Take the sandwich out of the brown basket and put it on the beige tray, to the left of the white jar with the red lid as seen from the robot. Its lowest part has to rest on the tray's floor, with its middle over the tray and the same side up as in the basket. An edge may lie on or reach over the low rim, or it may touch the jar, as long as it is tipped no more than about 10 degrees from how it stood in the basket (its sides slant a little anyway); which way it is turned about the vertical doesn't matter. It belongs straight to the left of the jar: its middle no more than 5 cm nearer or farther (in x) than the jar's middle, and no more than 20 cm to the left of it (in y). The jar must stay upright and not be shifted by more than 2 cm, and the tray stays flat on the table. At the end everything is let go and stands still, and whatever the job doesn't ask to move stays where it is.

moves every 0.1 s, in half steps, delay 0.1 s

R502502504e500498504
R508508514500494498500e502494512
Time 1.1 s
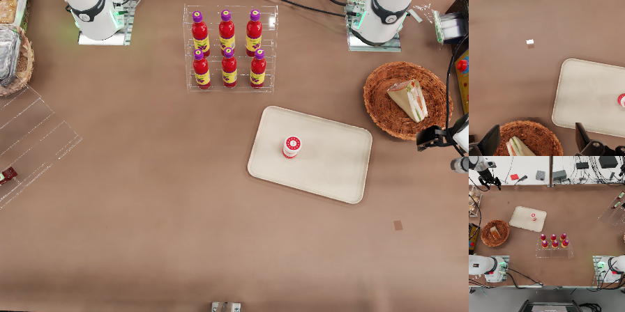C571 R616676316502600506400502508089e628593430

R517516531500488496500e505488526
R527522547500486494500e507482544
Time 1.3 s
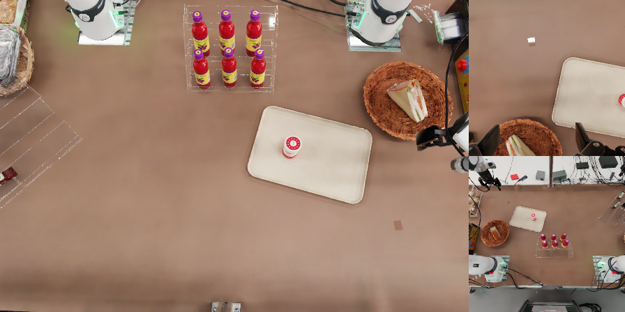C571 R617677318503600507400503505088e628592432

R532530563500482492500e508478556
R536538573498478490500e508478564
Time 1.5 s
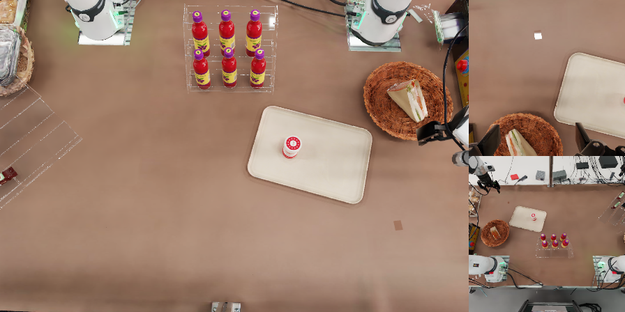C571 R620680323505600507400505499088e628590436

R539546585498476490500e508478572
R539550597498476490500e510480580
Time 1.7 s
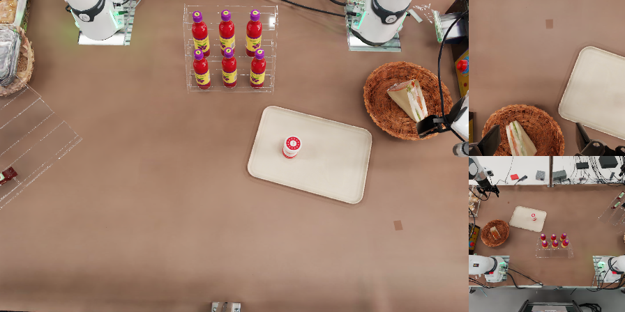C571 R624684331508599508401509490088e629588442

R541556605498476490500e509484582
R537560609498476490500e509488584
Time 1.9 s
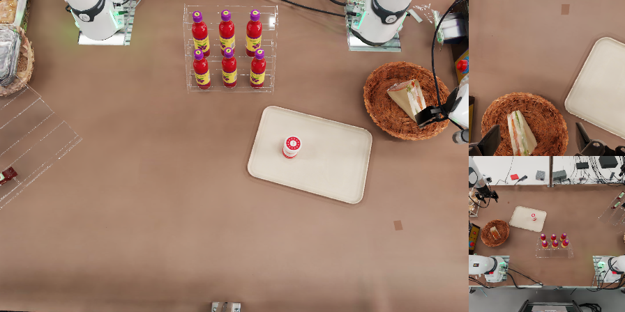C571 R628690342511599509403512480088e630586450

R533562611496476490500e507492584
R529562609496478490500e507496582
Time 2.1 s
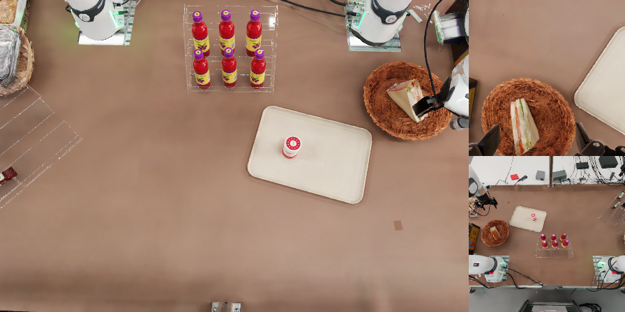C571 R632696353513599510405516471088e631585458

R527560607496480492500e504500578
R523556599498480492500e504502568
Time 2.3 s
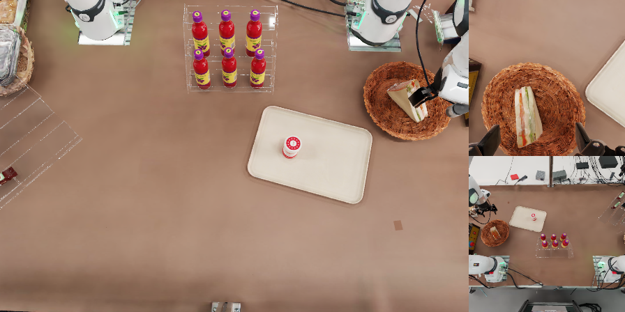C571 R635703365516598510409518464088e632585466

R519550585498484494500e502504560
R512542570498488494500e501506548
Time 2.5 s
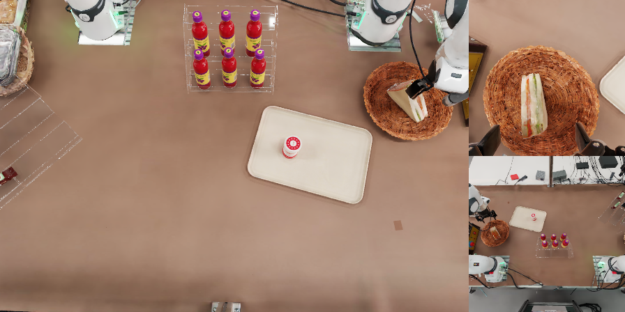C571 R637708375517598511412520457088e632585473

R510532550496490496500e501506538
R507516530496496498500e501504526
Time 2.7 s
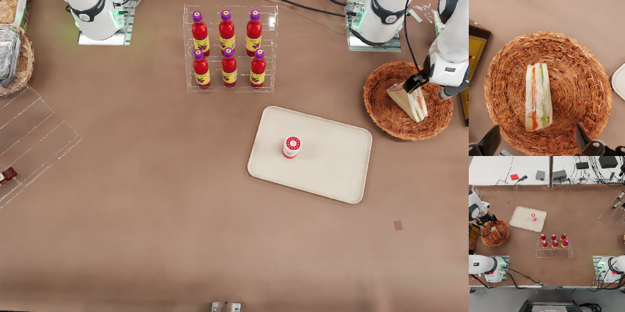C571 R638713382518598512414521453088e632586477

R502504510e500502512
hold
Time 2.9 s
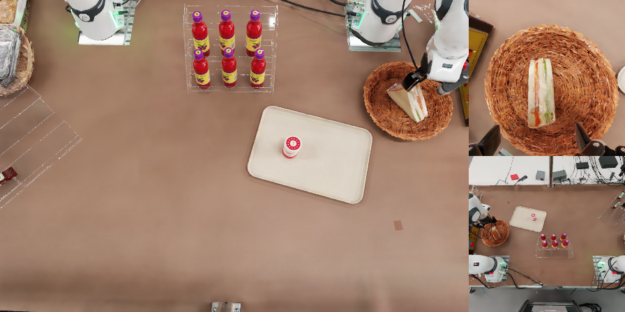C571 R639714384518598511415521452088e632586479

hold
hold
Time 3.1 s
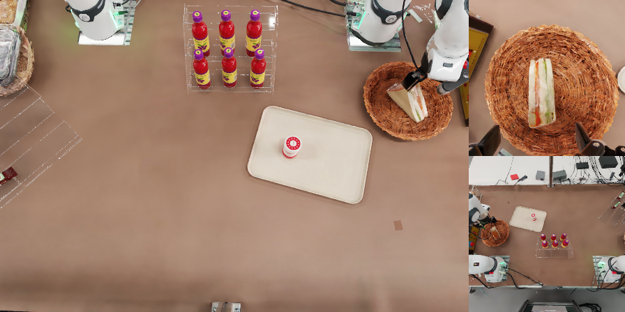C571 R639714384518598510415521452088e632586479

hold
R506530502500498500500
R512558506500494500500
R514574508502494498500
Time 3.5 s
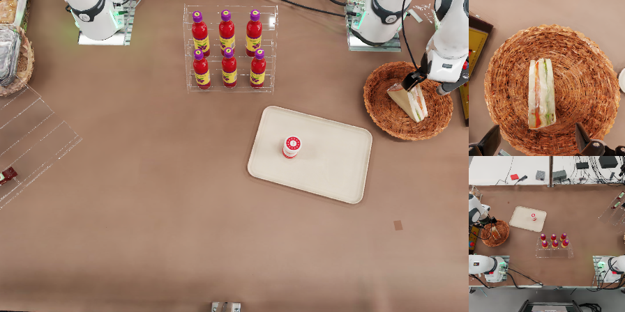C571 R639717385518598511415521451088e632586477

R506542502
R504526500
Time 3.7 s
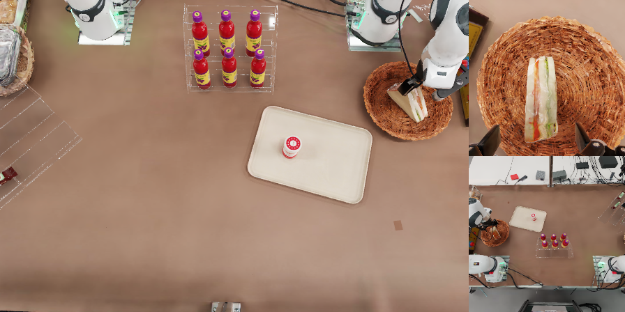C571 R641725386519598512416522450088e632585471

R506526504
R506536506
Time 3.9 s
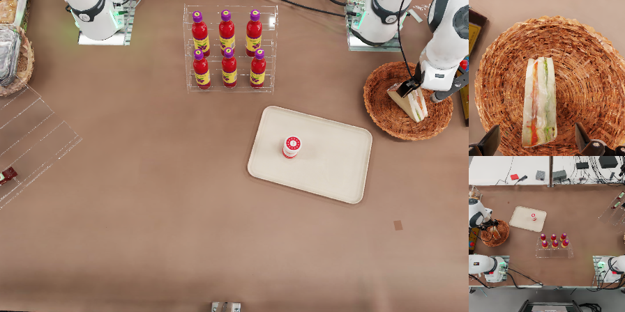C571 R641726386519597512416522450088e632585469

R504530502
R504520500
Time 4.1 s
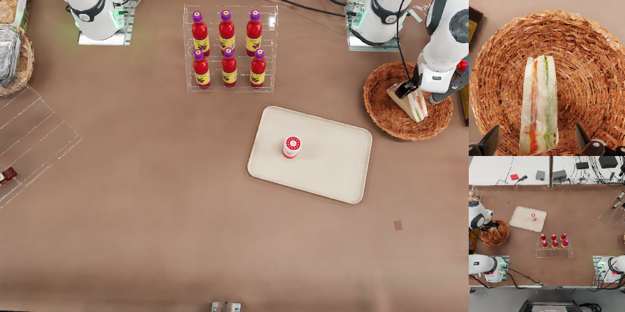C571 R642730386519597512416522450088e632585466

R504516502
R504518502
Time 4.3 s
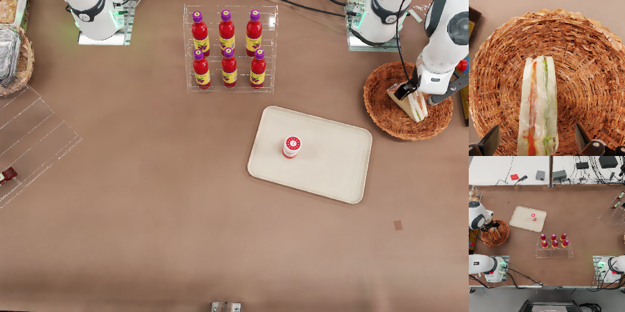C571 R642732386519597512416522450088e632585464

R504516502
R504516502
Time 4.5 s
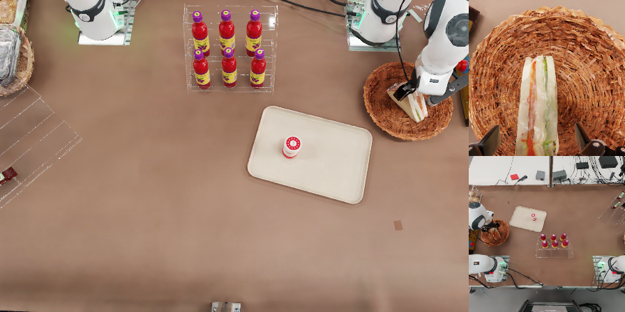C571 R642734387519597512416522450088e632585462

R502510502
R500506500498498500460
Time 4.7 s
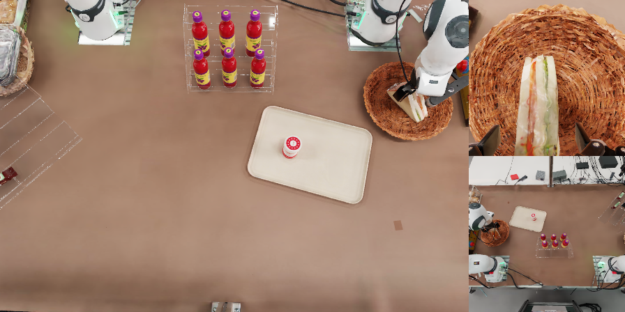C571 R643735387519597512416522450088e632585461

R502506500498498500460
R502506502500500500460
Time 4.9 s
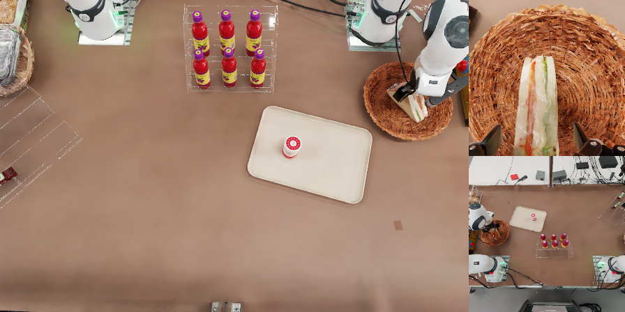C571 R643735387519598511417522449080e632585461

R502504502500500500460
R500500498500500500460
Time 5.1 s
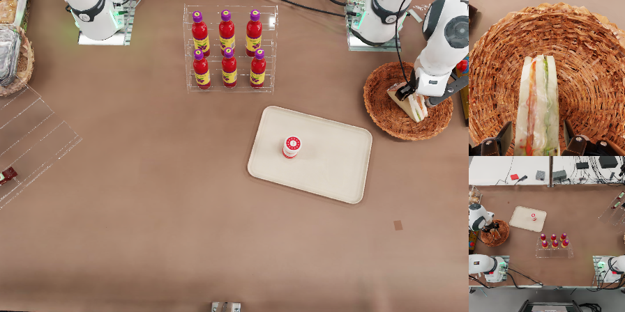C571 R643736387519598511417522449059e632585460

R500500498500500500460
R500500500500500500460
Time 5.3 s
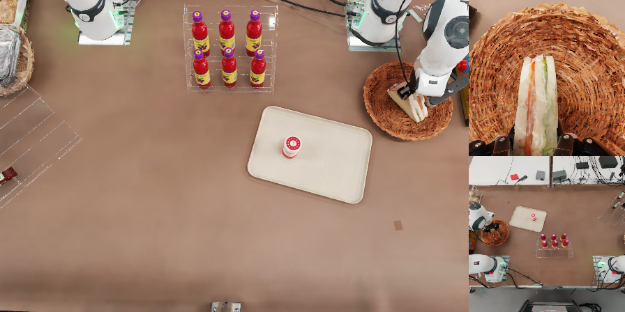C571 R643736387519598511417522449042e632585460

R500502502500500500461
R500502502500500500461
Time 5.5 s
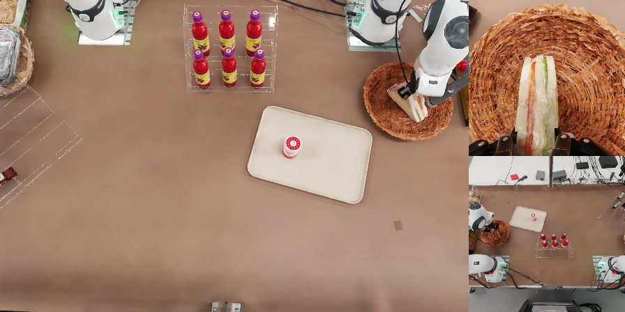C571 R643736387519598511417522449039e632585460

R496460500500500500461
R492420498
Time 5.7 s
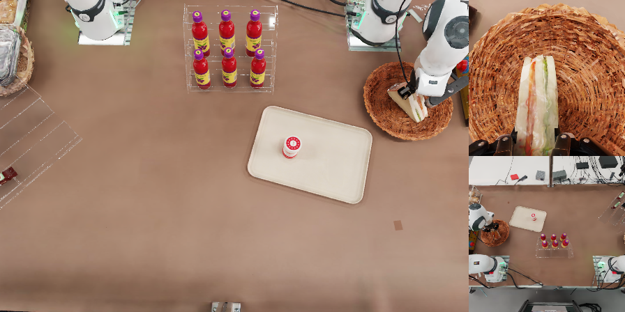C571 R643735387519598511417522449039e632585462

R482404493
R478426493
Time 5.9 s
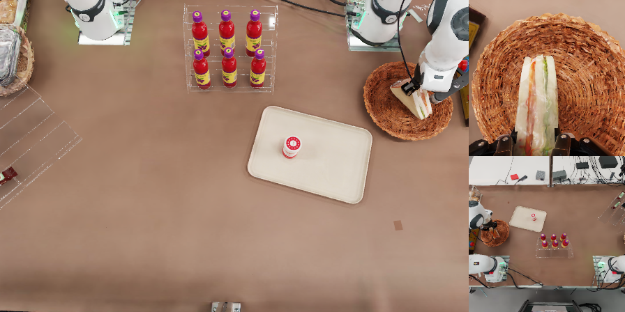C571 R642726386519598511417522449039e632585469

R484476494
R494494496
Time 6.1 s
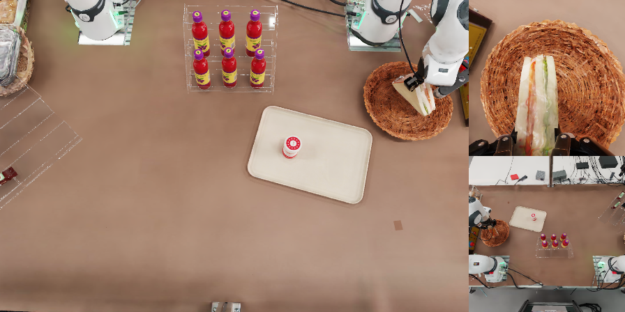C571 R640720385519598511417522449039e632586475

hold
hold
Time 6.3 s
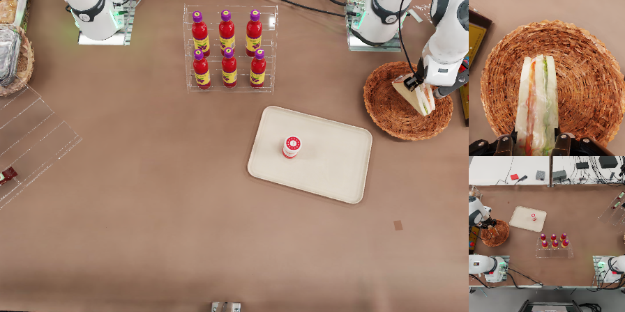C571 R639720385519597511417522449039e632585475

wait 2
R475490483
R451484467
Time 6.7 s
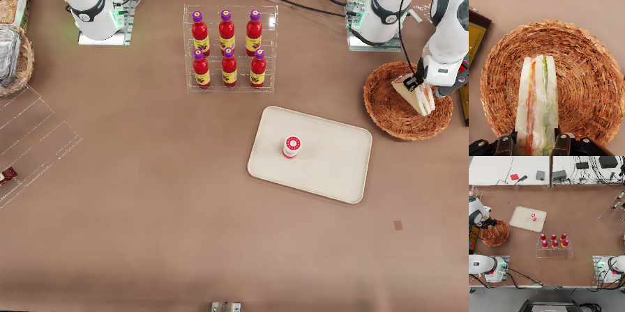C571 R639720385519598511417522449039e632585474

R439480462
R441490466502500502490
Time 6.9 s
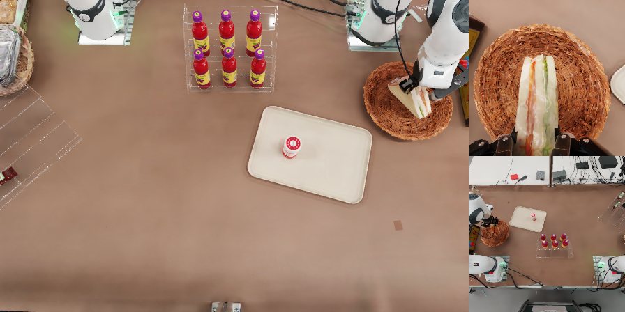C571 R633718381519598511416522449039e631585472

R445496464
R445498466
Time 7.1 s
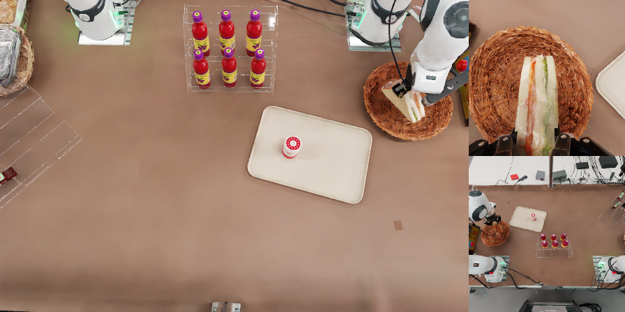C571 R627717377518598511416521449039e631585468

R441498462
R441498464
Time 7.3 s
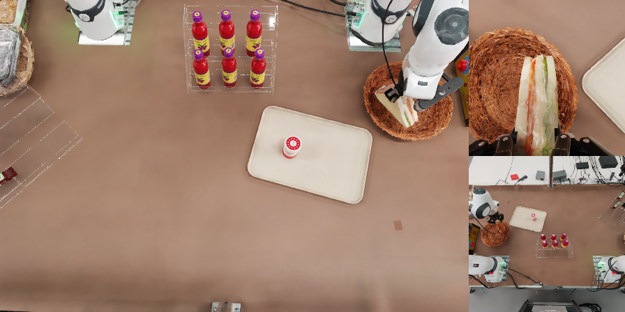C571 R621717373518598511416521450039e630585464

R443498464
R443500464
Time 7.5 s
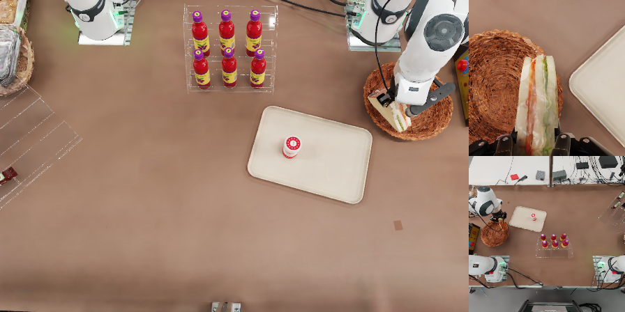C571 R615717369518598511416521450039e628585459

R443498462
R445498464
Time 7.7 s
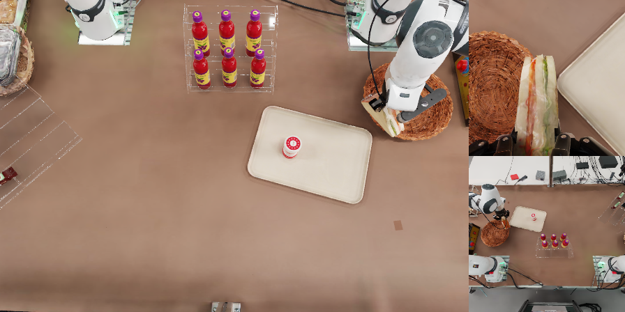C571 R609717365517598511416520450039e627586454

R443498466
R443498464
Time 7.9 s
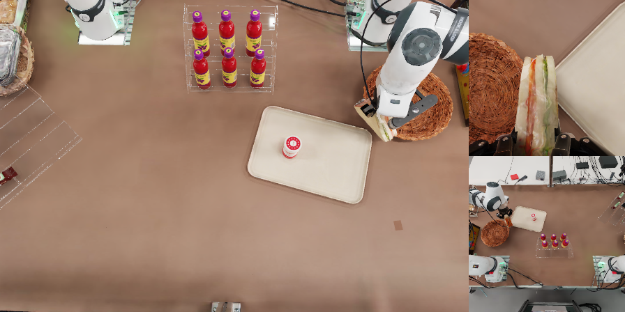C571 R603717361517598511416521450039e625587449

R443498464
R443500464
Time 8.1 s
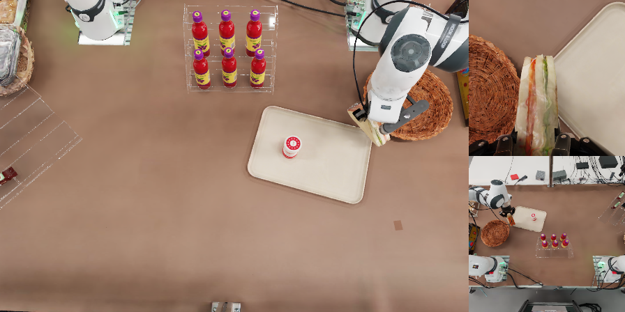C571 R597717358517598511416520450039e624588445

R443500462
R445502464
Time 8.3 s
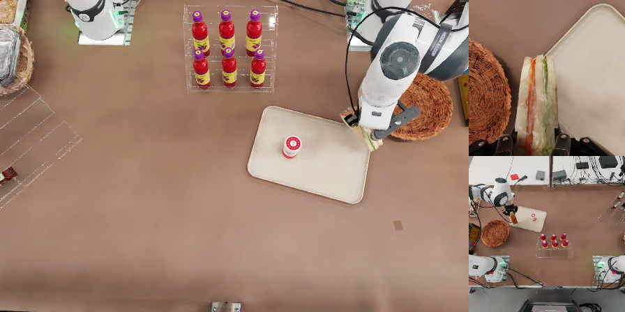C571 R591717354517598511416520449039e622589440

R449516466
R451528465
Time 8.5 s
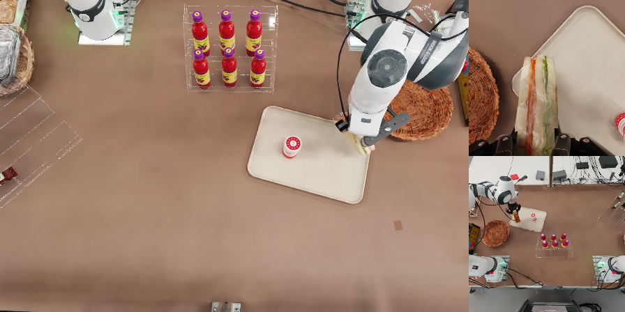C571 R585718350517598511416520450039e620592435

R453534467
R465544475
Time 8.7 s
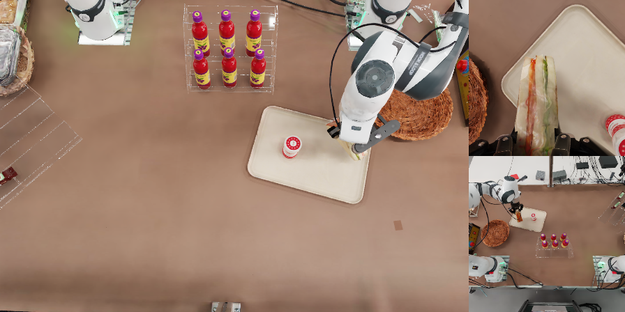C571 R580721347517598512416521450039e618594430

R480548487
R488548490
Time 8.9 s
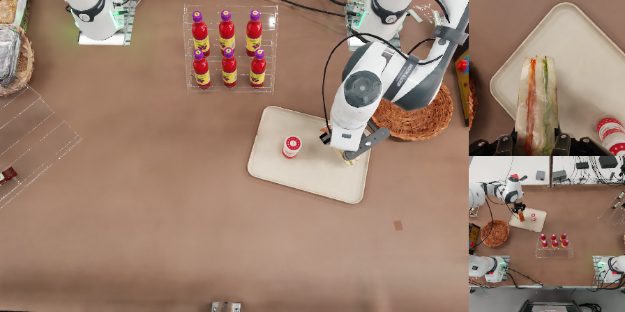C571 R577726345517598512416521450039e616597425

R488538490
R494516492
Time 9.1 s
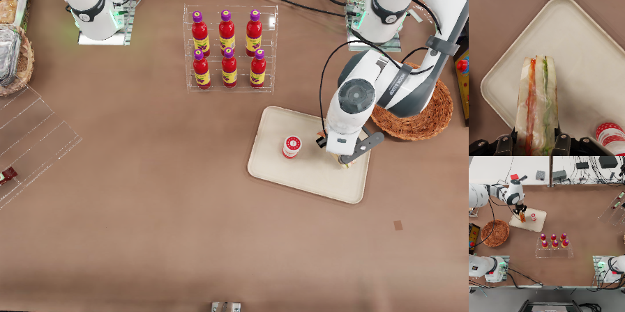C571 R576731344517598512416521450039e615599422

R498514496
R502516498
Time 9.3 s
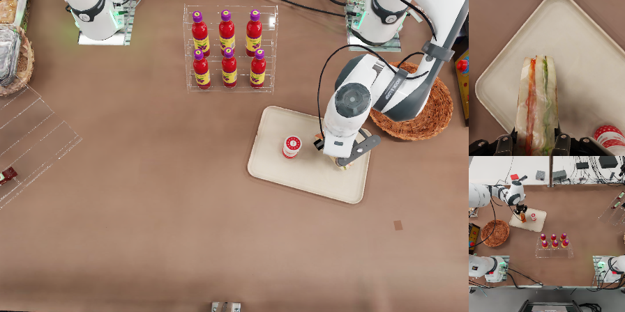C571 R575733343517598512416521450039e615600421

R500522500
R500520500
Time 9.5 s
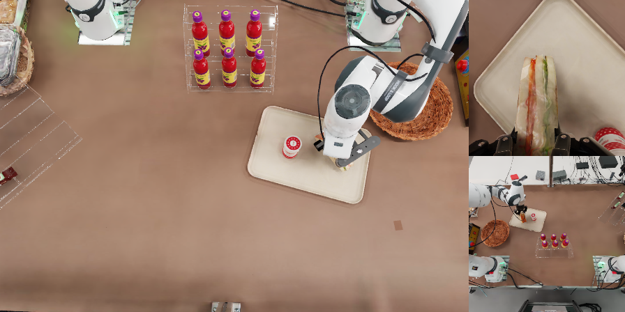C571 R575735343517598512416521450039e614601420

R500512498
R500512500
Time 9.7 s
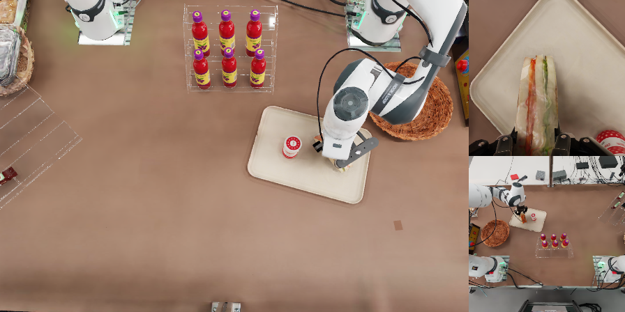C571 R575737343517598512416521450039e614602419

R498514500
R498514500
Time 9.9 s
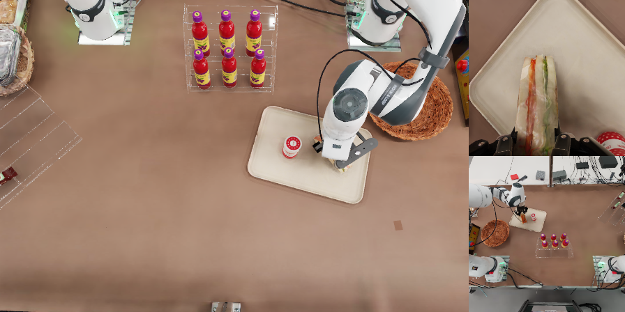C571 R575738343517598512416521449039e614602418

R500506498
hold
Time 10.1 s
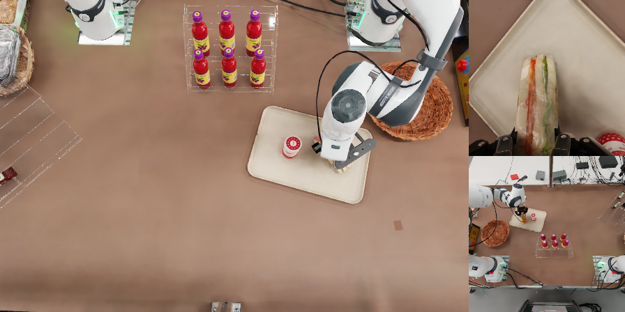C571 R575739343517598512416521449039e614603418

hold
hold
R500500500500500500540
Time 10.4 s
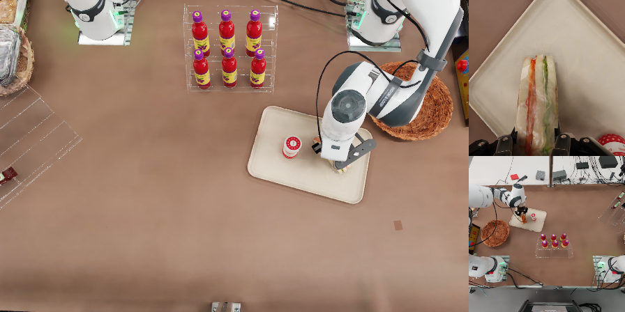C571 R575739343518598512416521450039e614603418

R500498500500500500540
R500498500500500500540
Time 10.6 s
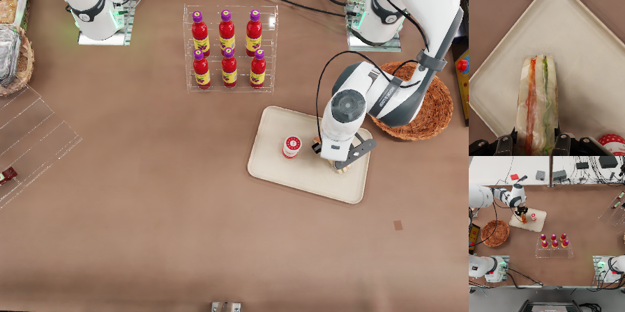C571 R575739343518598511416521450040e614603418

R500498500500500500540
R498482500500500500538
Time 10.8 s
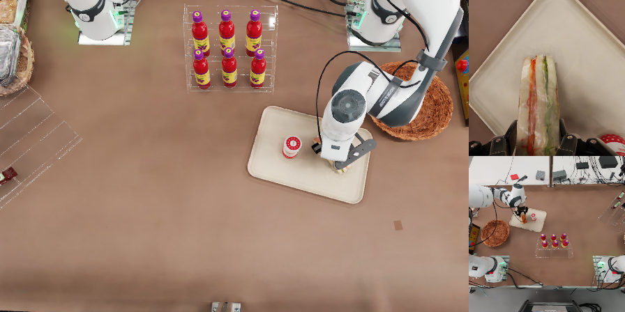C571 R575739343518598511416521449055e614603418

R494466498500500500528
R488436494500500500519
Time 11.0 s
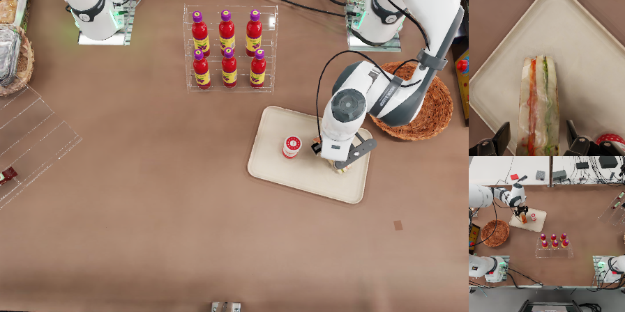C571 R575738343518598511416521449074e614602419

R484422494502500500509
R486416492
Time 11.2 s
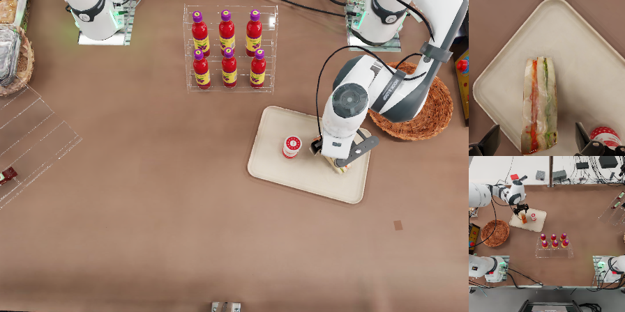C571 R574730342518598511416521449088e614600421

R486418492
R492456496
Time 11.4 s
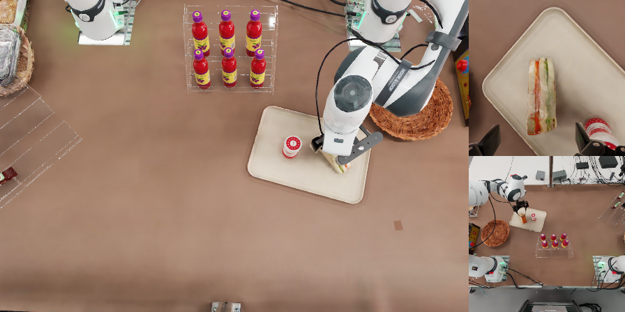C571 R572721341518598511416521449088e615598424

R496488502
R500512504
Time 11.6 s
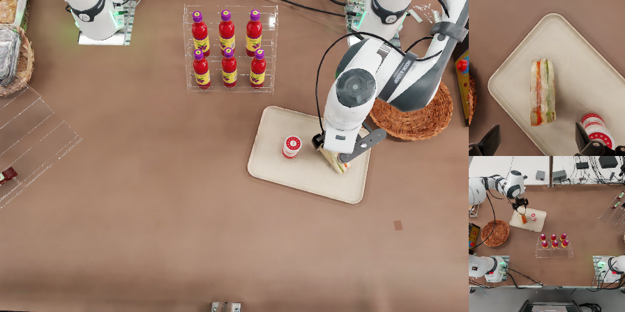C571 R572717340518598511416521449088e615597425

R498506500
hold
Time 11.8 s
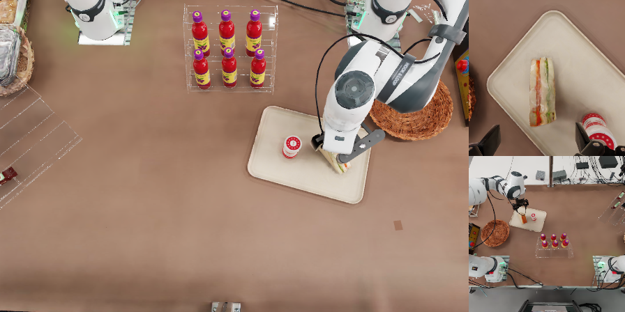C571 R571718341518598512416521449088e615598425

hold
hold
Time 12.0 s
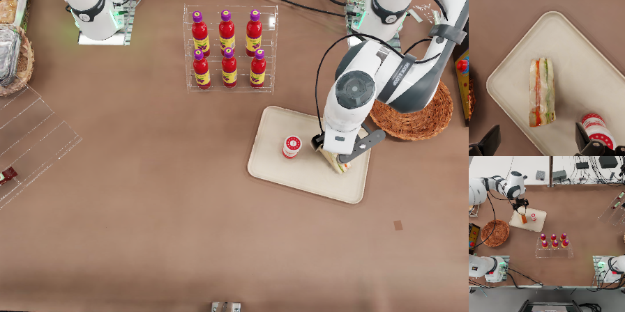C571 R571718341518598511416521449088e615598425

hold
hold
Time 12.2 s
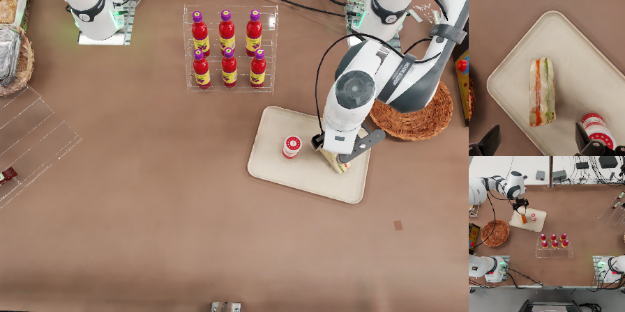C571 R571718341518598512416521449088e615598425

hold
hold
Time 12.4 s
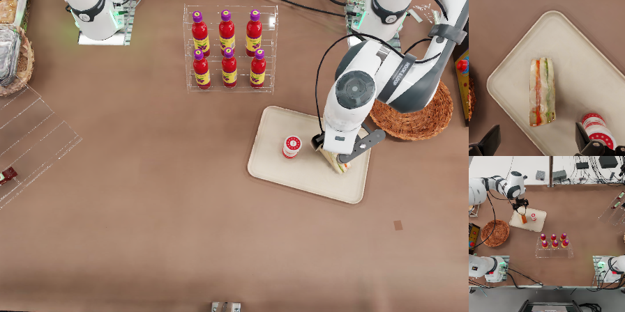C571 R571718341518598512416521449088e615598425

hold
hold
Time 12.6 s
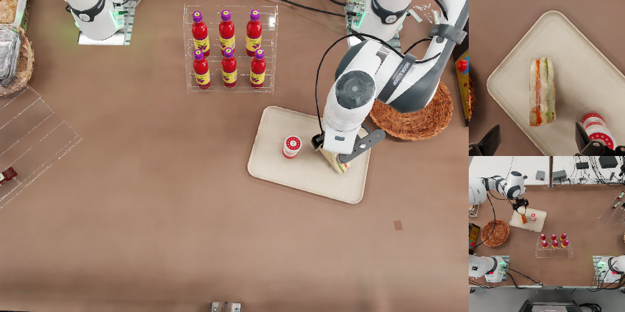C571 R571718341518598512416521449088e615598425

hold
hold
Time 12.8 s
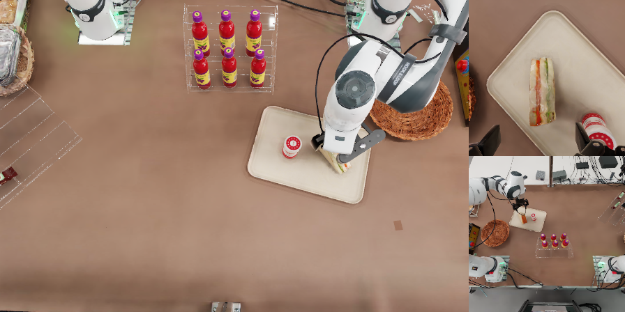C571 R571718341518598512416521449088e615598425

hold
hold
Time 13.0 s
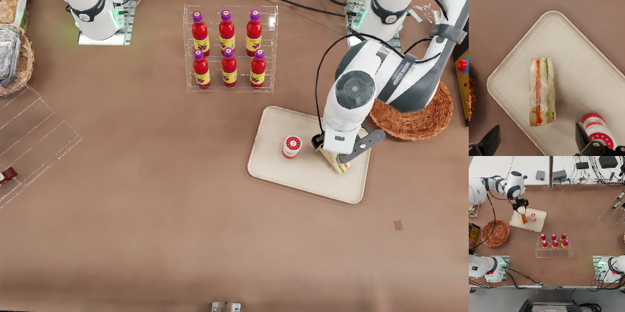C571 R571718341518598512416521449088e615598425

hold
hold
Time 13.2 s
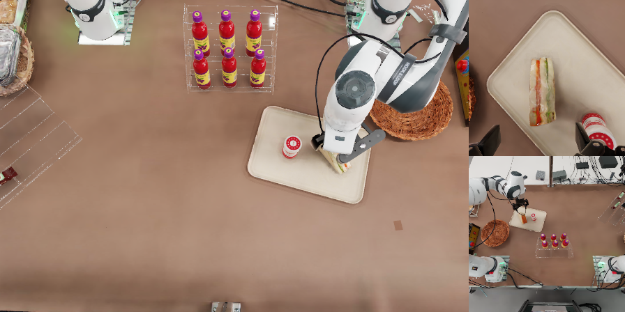C571 R571718341518598512416521449088e615598425

done
